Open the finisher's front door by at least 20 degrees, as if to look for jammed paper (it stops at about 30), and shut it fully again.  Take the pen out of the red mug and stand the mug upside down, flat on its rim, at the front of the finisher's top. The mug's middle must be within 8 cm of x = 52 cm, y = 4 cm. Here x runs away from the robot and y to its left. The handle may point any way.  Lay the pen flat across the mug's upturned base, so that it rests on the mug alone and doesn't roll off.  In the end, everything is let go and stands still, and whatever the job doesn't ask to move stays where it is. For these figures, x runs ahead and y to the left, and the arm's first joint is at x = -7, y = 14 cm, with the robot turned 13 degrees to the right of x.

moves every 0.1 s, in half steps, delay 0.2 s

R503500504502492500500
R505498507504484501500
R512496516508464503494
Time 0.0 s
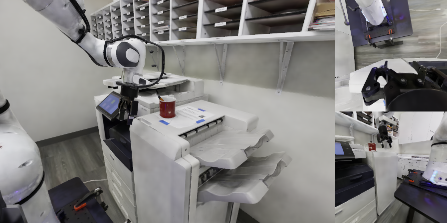C520 R451580411483595473440512579087e412471330

R519494524510446503494
R526490531514430502490
R529488536517420504495
R530488540519414503491
R532488540519412503495
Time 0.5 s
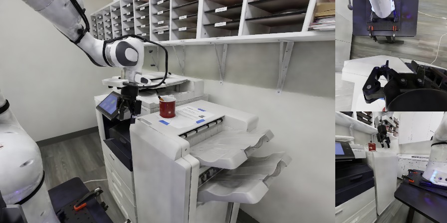C520 R453580414488596475421506561078e412471330

R534488540519412503490
R536486540517412504495
R536486540517412504491
R534486540519412503495
R534486540519410503490
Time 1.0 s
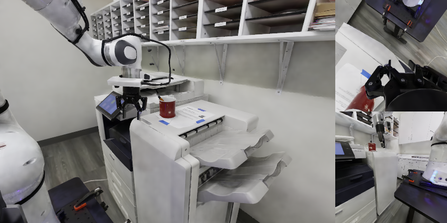C520 R457578421497598483401499512066e412471330

R534486540519410503494
R531486538519414503491
R527488537517420504495
R520490532515436504495
R512492527511452505500
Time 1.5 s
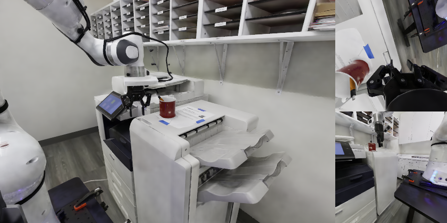C520 R463576428501600494409499458053e412471330

R507494519509470505500
R502496516506484503500
R500496514505492503500
R500496512503496504500
R499496510503496504500
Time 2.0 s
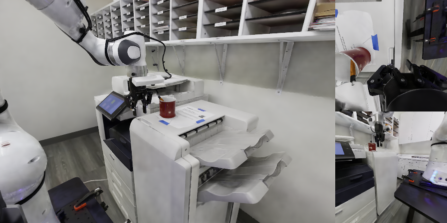C520 R465575430502600498422500438050e413471330

R499496510
R501496508
R501498506
hold
hold
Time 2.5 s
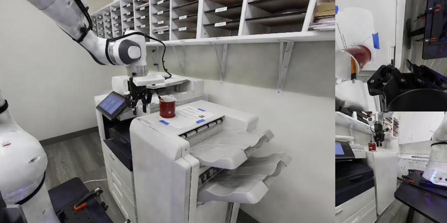C520 R465575431501600500423500436050e413471330

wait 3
R498506498
R497514496
R495532495
R495548495
R495560493
R495566493
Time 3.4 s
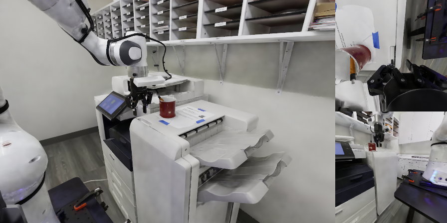C520 R465577432500600499423499436050e414471331

R495562493
R495556493
R495542495
R497532494
R495520493502498498500
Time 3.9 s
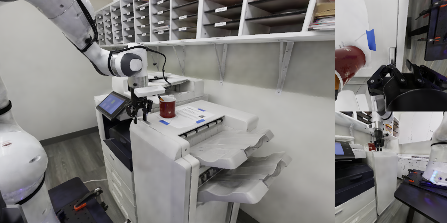C520 R464587432499600499423499436050e416472335

R493514491
R484508484502494498500
R479506479502490498500
R465502466502484498500
R455498454504480497500
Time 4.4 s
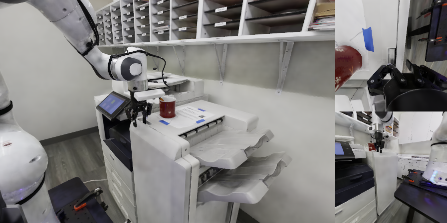C520 R463591431499600499424498435050e417472335

R439498436504474497500
R429498421504470497500
R418498404502464498500
R415496393504462497500
R420496388504462497500
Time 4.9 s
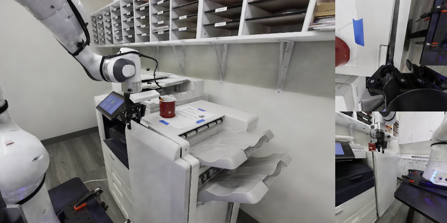C520 R456591426499600499435498424050e413471329

R426494385503462495500
R441494397503468495500
R453494410504474497500
R468494428504482497500
R478496442502486500500
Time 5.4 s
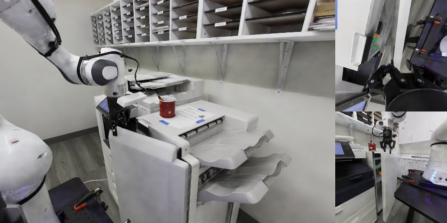C520 R444591411499600499454499411050e404471314

R486496457502492500500
R492498469
R494498475
R495500478
R495500480
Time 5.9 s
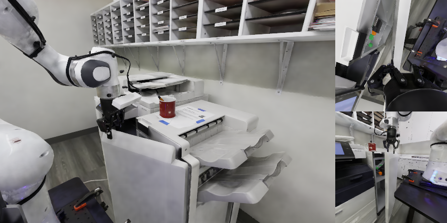C520 R441591405500600501460500408050e401473305

R495500480
R495500480
R496498484
R499498490
hold
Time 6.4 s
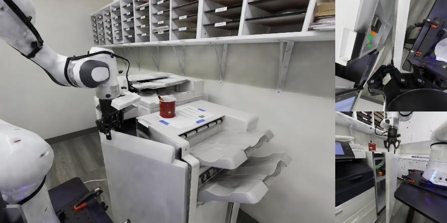C520 R440591403500600500460500408050e400473303

hold
hold
R503500504
R503500504
R503500504
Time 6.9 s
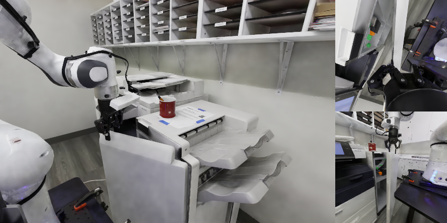C520 R440590402500600501460501408050e399474301

R503500504
R503500504
R503500504
R503500504
R503502506500500498505
R503504508504500497505
R506508513509502495518
R509510519515502492514
R511516525521504489526
R514520526524506487516
R519520536530510484519
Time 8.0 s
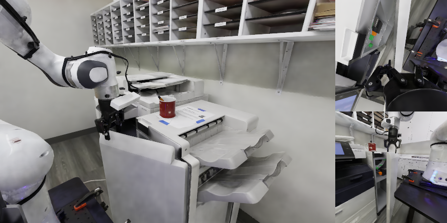C520 R441590404501600504460504408067e399474301

R524520543536516481512
R536514558539524478500
R545512566541530476500
R559508575535536477500
R567508580529538478500
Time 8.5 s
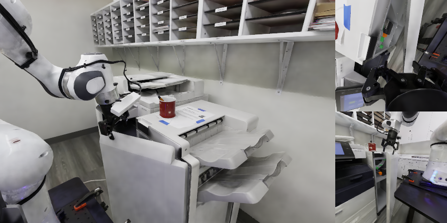C520 R446592413512596524456526414088e399473303

R573510579520540485500
R574510583513540492500
R565510578508534497500
R556508571506528499500
R542508559506522501500
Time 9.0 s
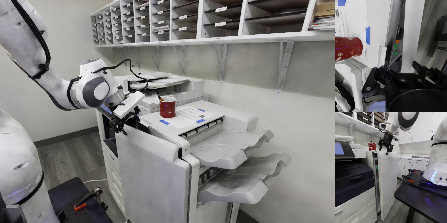C520 R459592424530590532442544431088e397472319

R531508548504518501500
R521508537504514501500
R512506531504510501500
R507506525502508502500
R503504522502506500500
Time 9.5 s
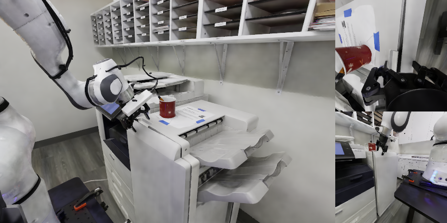C520 R468592432534589529434545440088e401471330

R500504518
R496504515
R494504513
R494504513
R494504513
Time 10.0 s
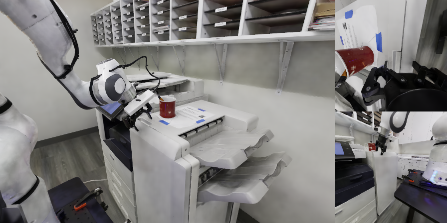C520 R470592434535589529432545442088e403471333

R494504513
R494504513
R494504513
R494504513
R494504513
R494504513
R494504513
R494504513
R494504513
R494504513
R491494511
R491486511
R487456508502498502500
R484428504501496504500
R482396500497484508484
R477376497492472513484
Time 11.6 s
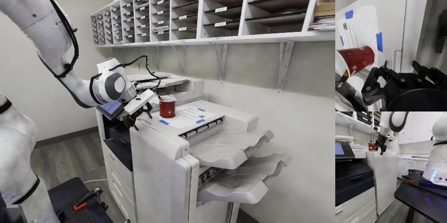C520 R470591435534590528432544442088e403471331

R477362495487458520466
R477356497483446526476
R484360502482438533461
R491366509481434535467
R520390532479432539469
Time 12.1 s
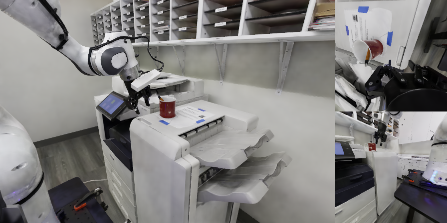C520 R469569434517595526441531426060e402471320

R546414554477430539478
R580452580477432539488
R603486601477438537500
R612514608480450531500
R612530610483462523500
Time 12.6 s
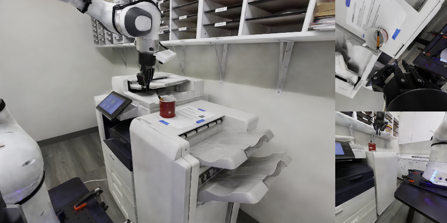C520 R474547435487598515472511404023e414471327

R602536599490476516500
R591534588493488509500
R568522567497494505500
R549512550
R527502533
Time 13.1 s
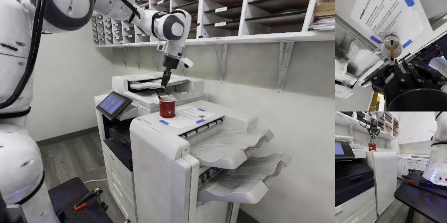C520 R492553450473596503491500400023e436481354

R513496518
R506496511
R501498508
R501500506
R501502504
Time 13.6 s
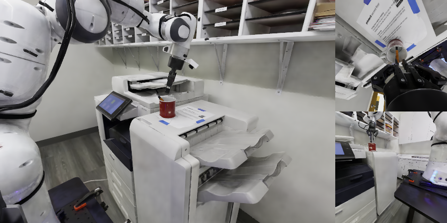C520 R497554454473596502492500400023e441486360

R501504504
R501504504
R498502502
hold
hold
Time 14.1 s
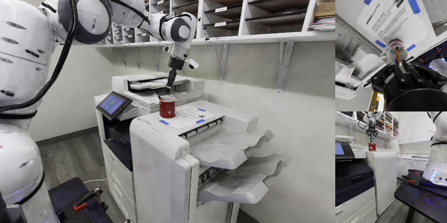C520 R497554455473596502493500400023e441487360

hold
hold
hold
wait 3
R498506498
R496512499500496500500
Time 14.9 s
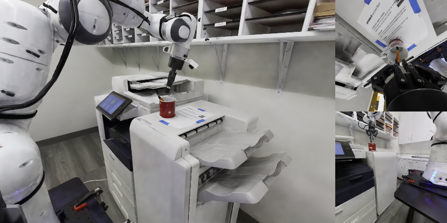C520 R497554455472596502492500400023e442487361

R488530498500490500500
R481548497500484500500
R479568497500482500500
R482580498502484498500
R486576498503488495500
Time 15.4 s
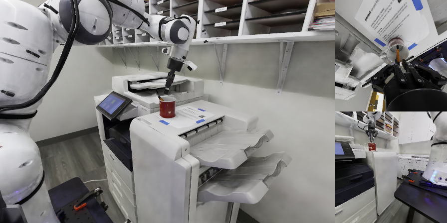C520 R495557455471596500495499400023e441487361

R490568497503490494500
R493550495503492494500
R497534494503492494500
R499520494503494494500
R501510494503494494500
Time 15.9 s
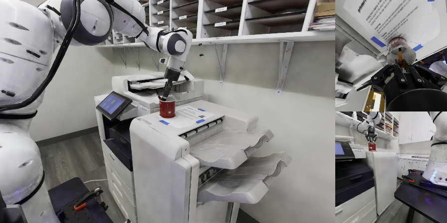C520 R492568456470595499499499400023e441487361

R503506494503494494500
R503504494503494494500
R503504494503494494500
R501504494503494495500
R499502494
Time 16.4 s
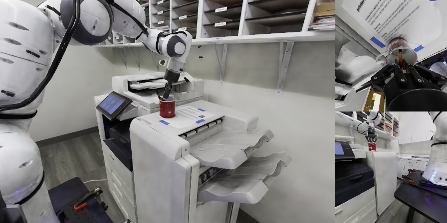C520 R492569456471596499499499400023e441487361

R499500496
hold
hold
hold
hold
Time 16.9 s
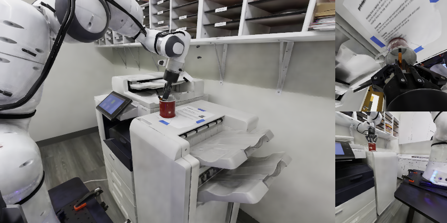C520 R491569455472596500502500400024e440486360

hold
hold
hold
R500502502498502500476
R500502502498502500476
R500502502498502500478
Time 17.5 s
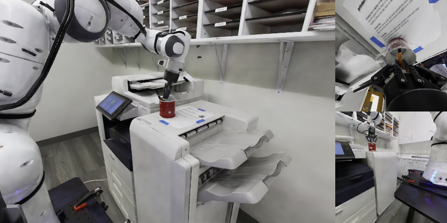C520 R492569455473596500502500400022e440486360

R500502502500502500485
R500502502500502500485
R500502502500502500485
hold
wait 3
R498494502
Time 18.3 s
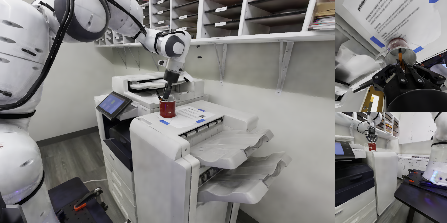C520 R492569455473596500502500400015e440486360

R496488503
R484464502500498498490
R472440502501496496490
R453408498503494490490
R440384492502490486490
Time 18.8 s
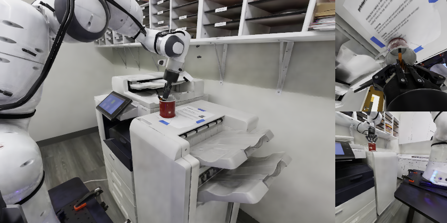C520 R491569455473596500501500400015e439485359

R445382481505486475490
R454392474505480465490
R487424461508474453490
R514450458512470442490
R547480447514466438490
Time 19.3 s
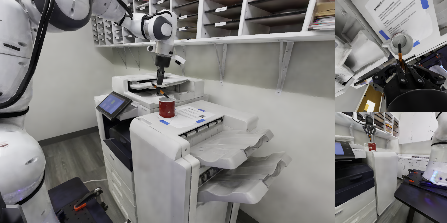C520 R485551457487599502509504400015e431480353

R568500436514462438490
R594522422512464442490
R613536412511466448490
R628548404510468452490
R636554403510470454490
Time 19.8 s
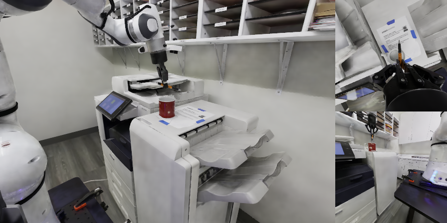C520 R498548452525596512528505404015e422473341

R617572413507474463490
R597588426504478469490
R561608447501484480490
R540624468500488488490
R522620485499494496490
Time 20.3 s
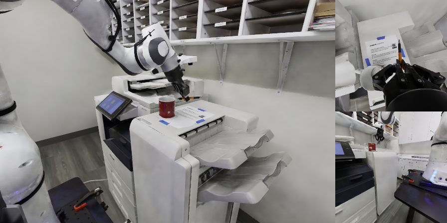C520 R522561437546586523542502409015e423473335

R513610494
R510582499
R508558501
R508534499
R508518499
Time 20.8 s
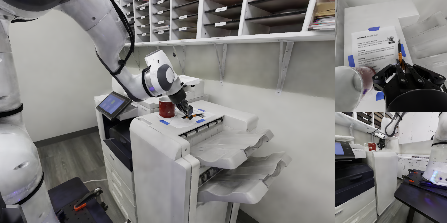C520 R525582434547585524546500411015e430475341

R508506497
R505506495
R505506495
R505506495
R505506495
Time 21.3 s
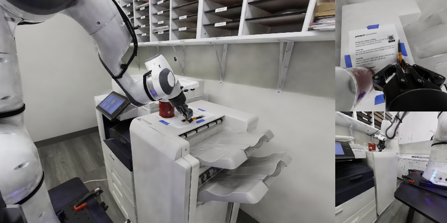C520 R526585435547585525546500411015e431476343

R505506495
R505506495
R503506495
R502506498
R500506498
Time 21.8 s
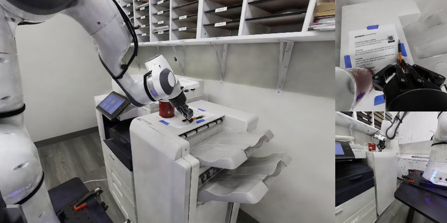C520 R526585435548584525546500411015e432476343

R500506498
R500506498
R500506498
R500506498
R500506498
R500506498
R500506498
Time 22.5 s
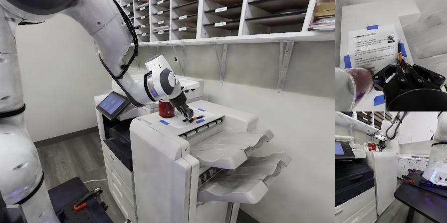C520 R526585434548584525546500411014e432476343

R500506498
R500506498500500500521
R500506498500500500521
R500506498500500500521
R500506498498500500513
R499504496498500500505
R499504496
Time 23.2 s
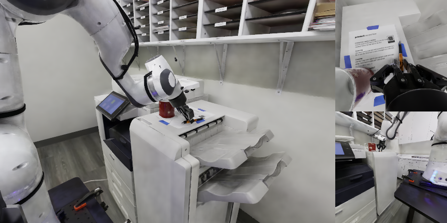C520 R526585435548584525546501411033e432476343

R499504496
R499504496
R499504496
R499504496
R499504496
R499504496
R497496494
R495486493
R488464489
R482442486
R476404485
R472366488
R470330490
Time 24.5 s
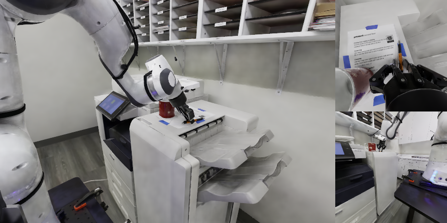C520 R526584434548585524545500411036e431476342

R469308492501496496500
R449322495508494487500
R427348500513492480500
R385394498521490465512
R360430493526492456512
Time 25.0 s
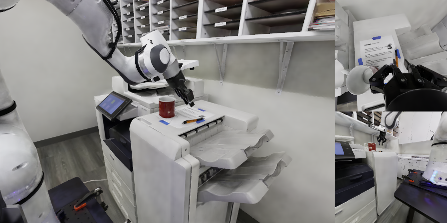C520 R524561433551583525545500410036e420472332

R373456487525494460510
R376468483525494462509
R408468480520496471508
R409462486524496466506
R422464489520498471500
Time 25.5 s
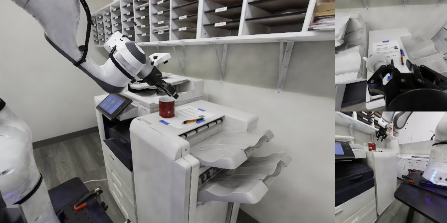C520 R504554434566566536549499413053e405471323

R421474499522498467509
R434478503518498471509
R425490514522498467508
R436514533522498467511
R447534552523498464511
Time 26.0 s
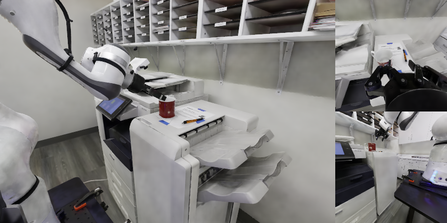C520 R491556434574551543551500414065e391473324

R458542562522498469519
R465548571521496475512
R474540564516496482511
R481530555513498488505
R490510542509498493500
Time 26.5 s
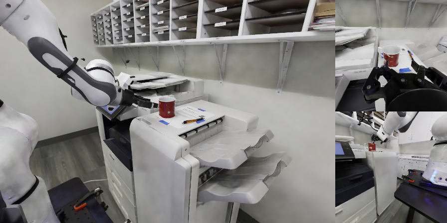C520 R482566440582532548551498414083e392473329

R494490533507498495500
R496476529507498495500
R495470523507498493500
R495468521505498493500
R495470519505498493500
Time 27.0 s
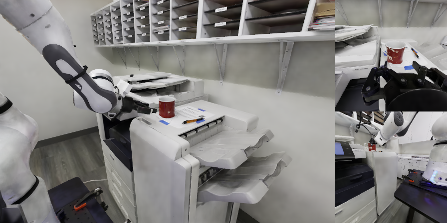C520 R481572444582530549551499414088e401472334

R494474517505498495500
R495482509
R498490502
R502494498
R501496496
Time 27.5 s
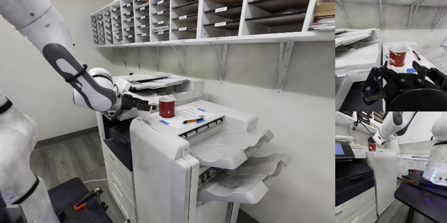C520 R481569447582526551552500415088e401472334

R501498496
R501498496
R501498496
R501498496
R501500496
R499502496
R499504496
R497504496
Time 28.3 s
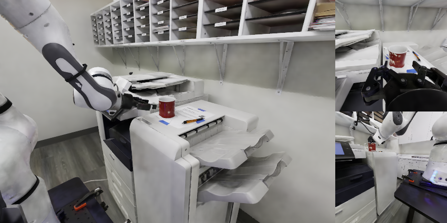C520 R481568446582526551552500415088e400472334

R498504498
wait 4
R504502501
R509504505
R522510513
R535516521
R548524530
R558530538
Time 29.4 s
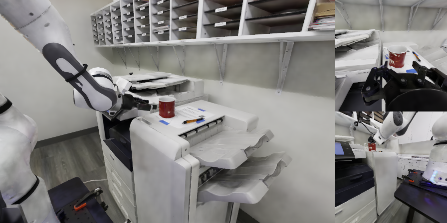C520 R482568446582525551553500415088e401472334

R561532544
R561534546
R559532546
R557530545
R554526541
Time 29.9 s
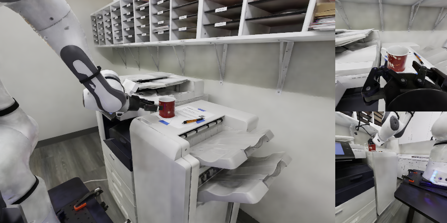C520 R489571450582525551553500415088e410472338

R550524540
R547522534
R543522532
R536518527
R532516524
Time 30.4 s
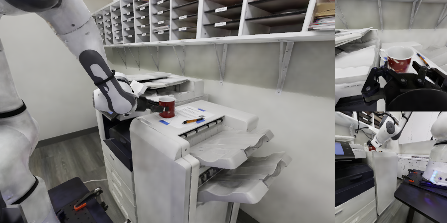C520 R496573455582525552553502415088e420474342

R525514519
R520510513
R518510512
R516508510
R516506510
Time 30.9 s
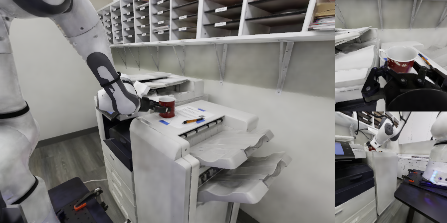C520 R498575457582526552553502415088e425475344

R516506510
R513508508
R509508507
R505506503
hold
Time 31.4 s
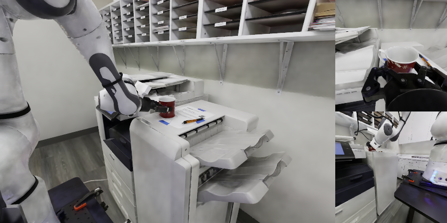C520 R500575457582526551552501415088e426475345

hold
R496496501
R496496499
R498496498
R497496496
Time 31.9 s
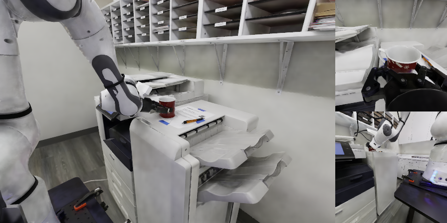C520 R501576458582526551552500415088e428476345

R497496496
R497496496
R497496496
R497496496
R497496496500500500460
R497496496500500500460
R497498496500500500460
R499498496500500500460
R499498496500500500460
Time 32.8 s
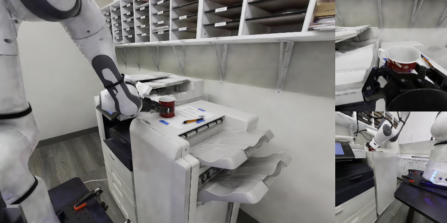C520 R500576458582526551552500415086e428476345

R500498498
hold
hold
hold
R500488500
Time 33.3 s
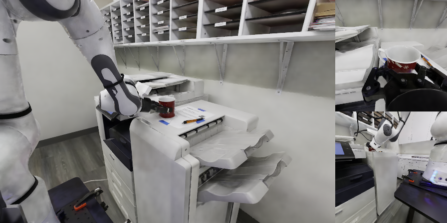C520 R500576458582526551552500415086e427476345

R498478498
R495454495502502502490
R493436493504502501490
R494422485521508509490
R497414476537512517490
R501422465560520528490
R504432455578526538490
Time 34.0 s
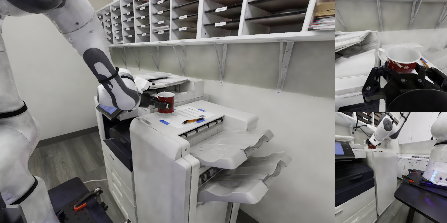C520 R499568458582526551551506414086e421474342

R505446451586528541490
R503456451589526542490
R499466452593526544490
R496470454595524545490
R494474454599522545490
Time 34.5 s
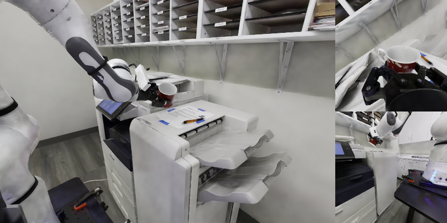C520 R500557451585521549531555423086e409472336

R492476455601522545490
R492480459599520543490
R493482463596518539490
R495486466598516537490
R498490468600516537490
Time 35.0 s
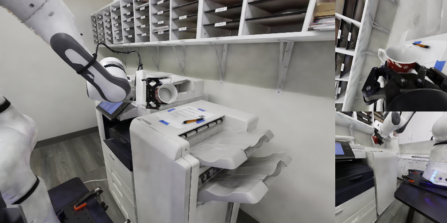C520 R499554442587517547498595468086e401471331

R498496470602516536490
R498498472604514538490
R497502478600512535490
R498504482595512533490
R498514488595510531490
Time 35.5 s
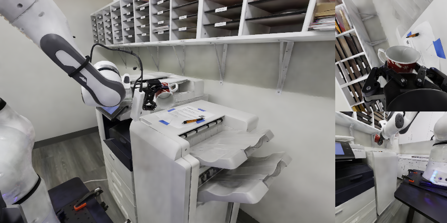C520 R498554435589511545472591532086e399471328

R499522492595508531490
R500536498593506532490
R503548504593504532490
R503550508585504531490
R504552512578502528490
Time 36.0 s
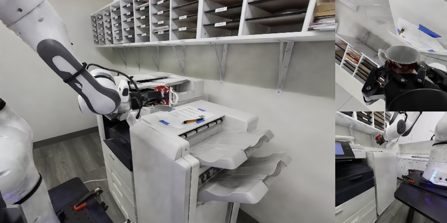C520 R497556431591504542461548579086e400471328

R504542516559502520490
R504534516544500514490
R504524516527498508490
R504514516515498504490
R502508518506498499490
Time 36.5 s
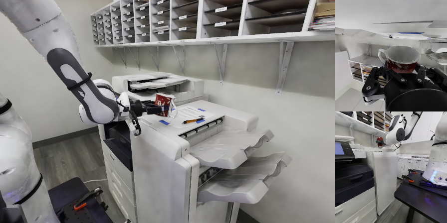C520 R497563430592501540460504591086e407471332

R502504518
R502504518
R502506518
R502506516
R504506514
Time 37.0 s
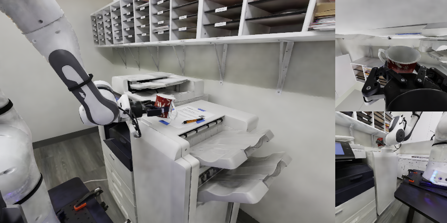C520 R497563430592501540460500592086e408471333

R503504510
R503502506
hold
hold
R498496498
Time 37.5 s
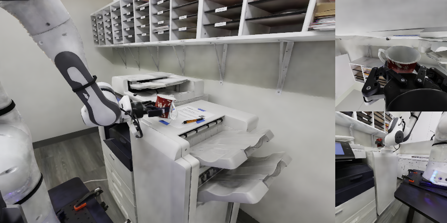C520 R498565432591500541459500591086e411472335

R497496496
R497496496
R499496496
R499496496
R499496496
R499496496
R499502496
R500510498
R502526498
R504542497
R502552500
R502558502
R496552503
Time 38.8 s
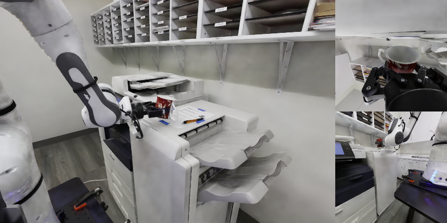C520 R498566432591500541459501591086e412472337

R492542503
R488532502
R486526500
R484524498
R481528497
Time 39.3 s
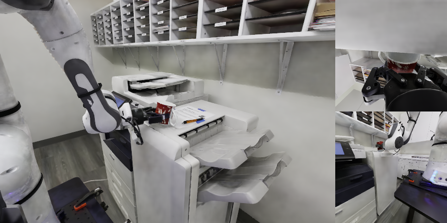C520 R498572431591500541459501591086e417473341

R483528496
R485530496
R487530496
R489530495
R489530495
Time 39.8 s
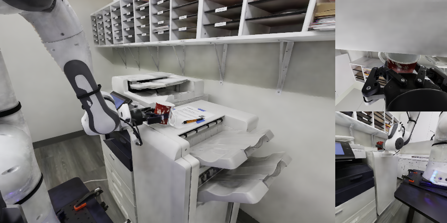C520 R497572431591498541459501591086e417473341

R489530495
R489530495
R492530497499500506490
R494528497499500506490
R495526497497500506490
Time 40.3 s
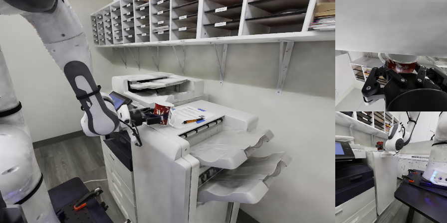C520 R496573431591497541459500591086e417473342

R500522498497500506490
R502518498499502506490
R504516499499502506490
R506514499
R506512499
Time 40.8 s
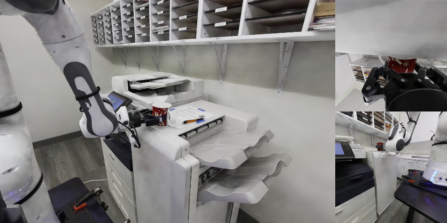C520 R495574431591498542458500591086e418473343

R508510499
R508508499
R508506499
R508506499
R508506499
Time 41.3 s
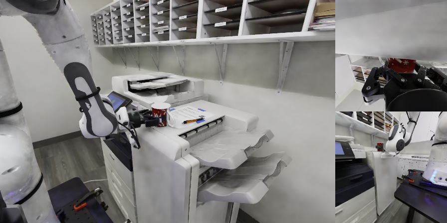C520 R494575431591499542458500591086e418474343

R508506499
R508506499
R508506499
R508506499
R508506499
R508506499
R508506499
R504504499
R502502500500500500490
R502502500500500500514
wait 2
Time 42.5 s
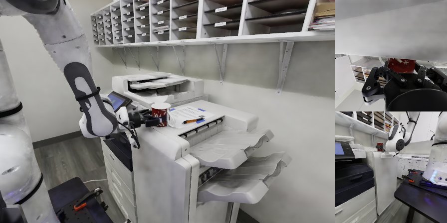C520 R495575431591499542458499591086e418474343

hold
R504484501
R505474503
R505474503503500494500
R502476502
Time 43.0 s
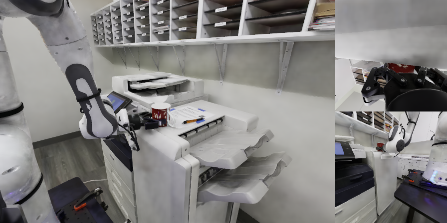C520 R494578431591502541459500591088e419474344

R500480498
R498486498
R493490495
R489496493
R478498489
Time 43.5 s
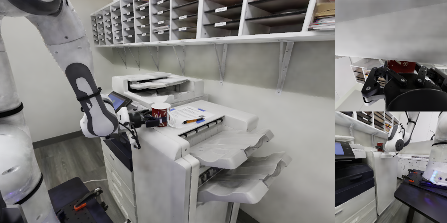C520 R495576431591499541459499591088e419474344

R465500483
R446498475
R431494469
R423472466495498509500
R422454464490498517500
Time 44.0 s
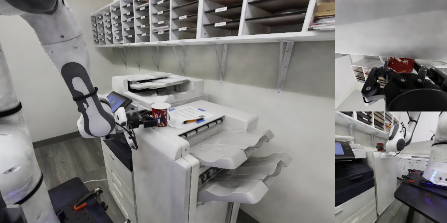C520 R492576430591500541459499591088e415473341

R435420469481496537500
R446390471473496550500
R475376481468494561500e369524308
R493370495467492569500e419526352
R519384518469488571500
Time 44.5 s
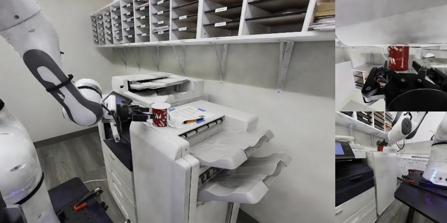C520 R483570425590522538461501592088e399471324

R535412532469488569500
R537446537474488558500e565488487
R553460545472488562500e598480511
R546478544475486552500
R563484550470488559500
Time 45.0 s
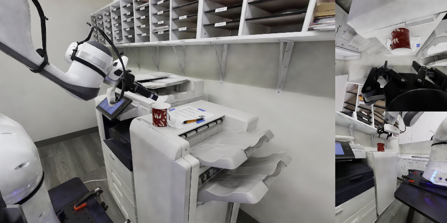C520 R486551424576557532461500592088e393474306

R585502549465490565480
R608510554459490572480
R631524557458488574462
R646536561456488577472
R644554565459490568470
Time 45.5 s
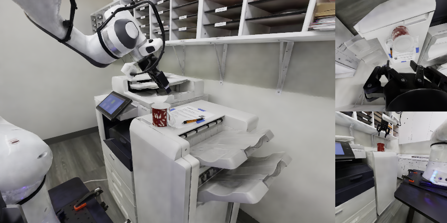C520 R499546426544587523458498591070e410472312

R640568568464490559479
R620586566471490542487
R603600559478492529500
R575590546484492516500
R553570533489494512500
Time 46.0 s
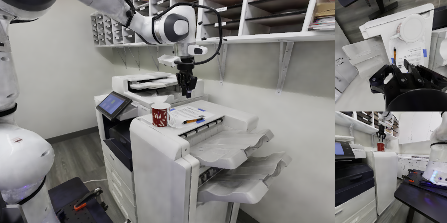C520 R521555431506600506457498590034e429476343

R529540522493494507500
R516516516497496505500
R508504511
R503502508
R501506506
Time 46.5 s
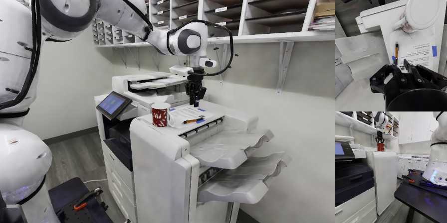C520 R529565435502600500455500589033e437483357

R501508506
R501510506
R503510506
R503506504
R502502502
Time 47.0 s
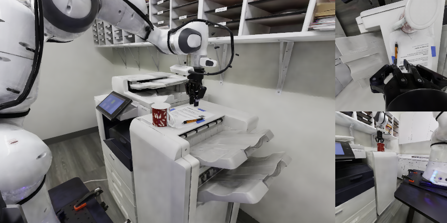C520 R529565435500600500454500589033e438484357

hold
hold
hold
hold
hold
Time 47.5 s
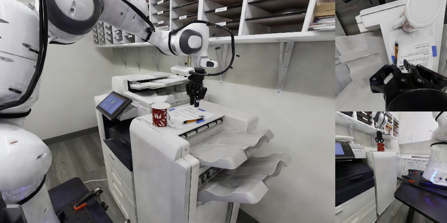C520 R530566436500600500454500589033e439485358

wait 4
R498510498
R498518498
R501546496500498500500
R503572495
R508592497502496500500
R510602501
R510594503
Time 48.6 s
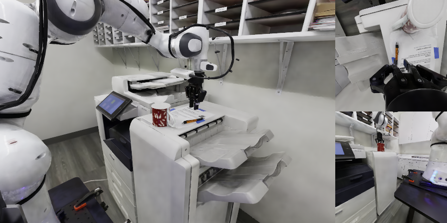C520 R529570435499600499453500588033e439485359

R508582503
R506556503
R506536503
R506518503
R507510505
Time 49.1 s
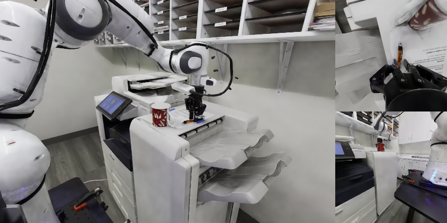C520 R529585435498600499453500588033e441487361

R507508505
R507508505
R506508503
R506508503
R504508501
R502506502
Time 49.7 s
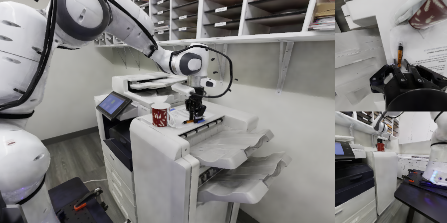C520 R530586435499600499453500588033e441488362

R500506500
R498506498
R498506498
R498506498
R498506498
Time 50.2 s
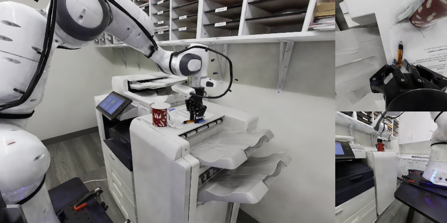C520 R531586435500600500452500588033e441488362

R498506498
R498506498
R498506498
R498506498
R498506498
R498506498498500500466
R498506498498500500466
R497506496498500500469
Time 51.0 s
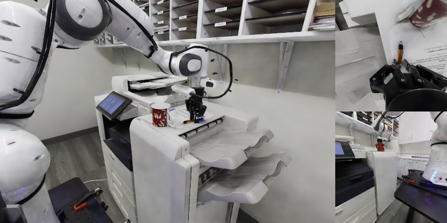C520 R531586435500600501452499588032e441488361

R496508499498498500479
R492504501498498500488
R492504501498498500489
R492504501498500500489
R492504501
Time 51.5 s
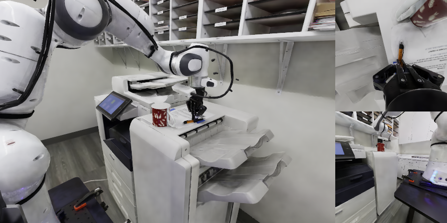C520 R531586435500600501452499588011e441487361

R492504501
R492504501
R492504501
R492494501
R492486501
R490458501
R490430501
R484382498
R479340493
R458328488
R441334482
R404366475494504499490
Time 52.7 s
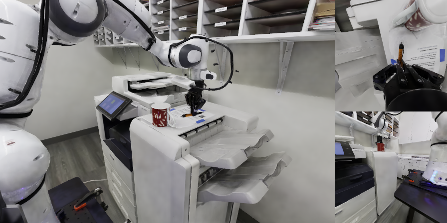C520 R529575436499600502451498587011e439485358

R377396470494504499490
R358434465494504499490
R349462458494506499490
R363482454494506497490
R381494454495506497490
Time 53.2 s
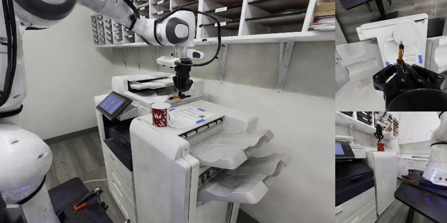C520 R511556436499600502450498586011e430477347

R414496461497506494490
R441494466499506494490
R470488474499506494490
R489484481499506494490
R502480486499506494490
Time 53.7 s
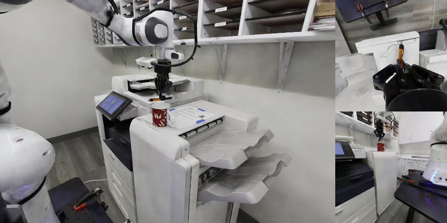C520 R491558431498600500450499586011e422472336

R509480489499506494490
R509480491499506494490
R507482493499506496490
R503486495
R501492496
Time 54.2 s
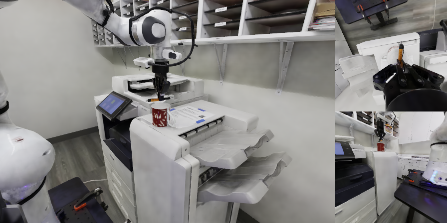C520 R490557430499600500451500587011e421472333

R502498498
hold
hold
hold
hold
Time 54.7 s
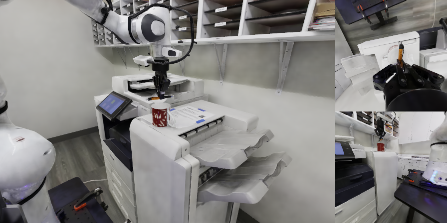C520 R490555429500600501452500588011e421472332

hold
hold
hold
hold
hold
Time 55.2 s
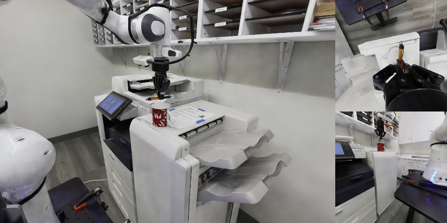C520 R490555429500600500452500588011e421472332

R502506502
R502512502
R502526502
R502538500
R502540500
R502540502
R503530504
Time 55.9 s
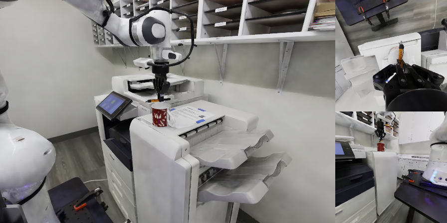C520 R490559429499600498452501588011e421472333

R503522504
R503512504506500497490
R503506504506500497490
R503506504506500497490
R503506504
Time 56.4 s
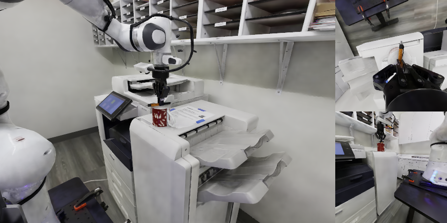C520 R490563428499600497452502588011e422472334

R503506504
R500506500
R498504498
R497504496
R497504496
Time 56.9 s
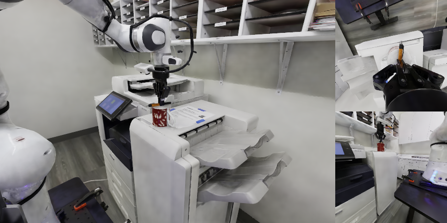C520 R490563429500600499452501588011e421472334

R497504496
R497504496
R497504496
R497504496
R497504496498500502523
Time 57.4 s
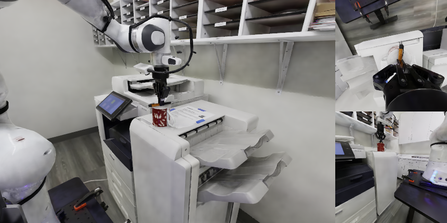C520 R490563429501600501452500588011e421472333

R497504496498500502523
R497504496498500502523
R499504496498500502515
R499504496498500502505
hold
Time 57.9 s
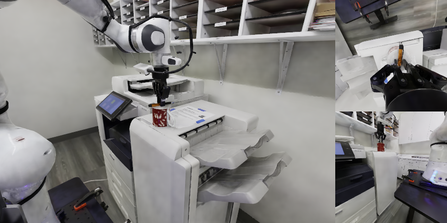C520 R490563429501600501452500588031e421472333

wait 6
R500496498
R500490498
R500474498
R500458498
R500428500498500500524
R501396506500498500524
R503378510502498498540
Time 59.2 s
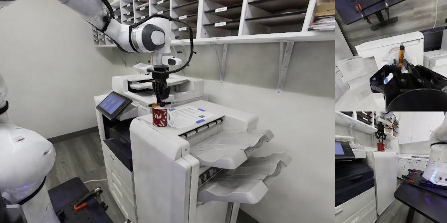C520 R490563428500600499453501588034e421472333

R504372512504498497534
R504392512502498498533
R503412510502498498524
R504440512500498498515
R504458512500498498506
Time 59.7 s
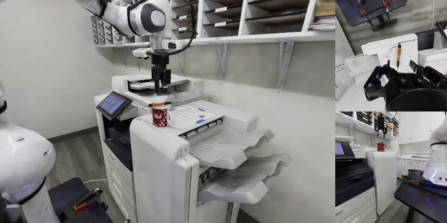C520 R490547428499600500453500588077e420471331

R504470512
R504474512
R504474512
R504474512
R506476511
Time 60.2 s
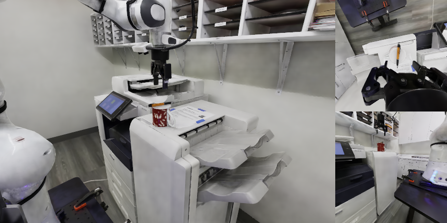C520 R490544428499600500453500588087e420471330

R505484507
R505494505
R504502501
R504504499
R502502498
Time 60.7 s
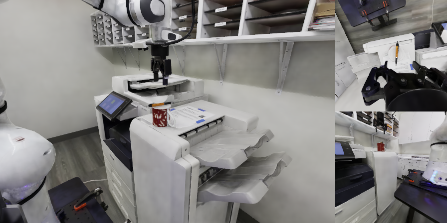C520 R490540429500600500452500588087e420471331

R502500498
hold
hold
hold
hold
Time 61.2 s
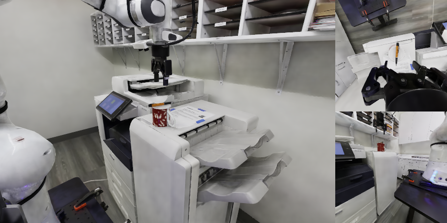C520 R490541429500600499452501588087e420472332

hold
hold
hold
hold
hold
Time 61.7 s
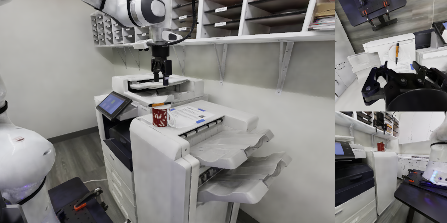C520 R490541429500600499452501588087e420472332

hold
hold
hold
hold
hold
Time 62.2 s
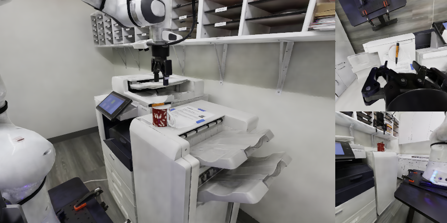C520 R490541429500600499452501588087e420472332

done
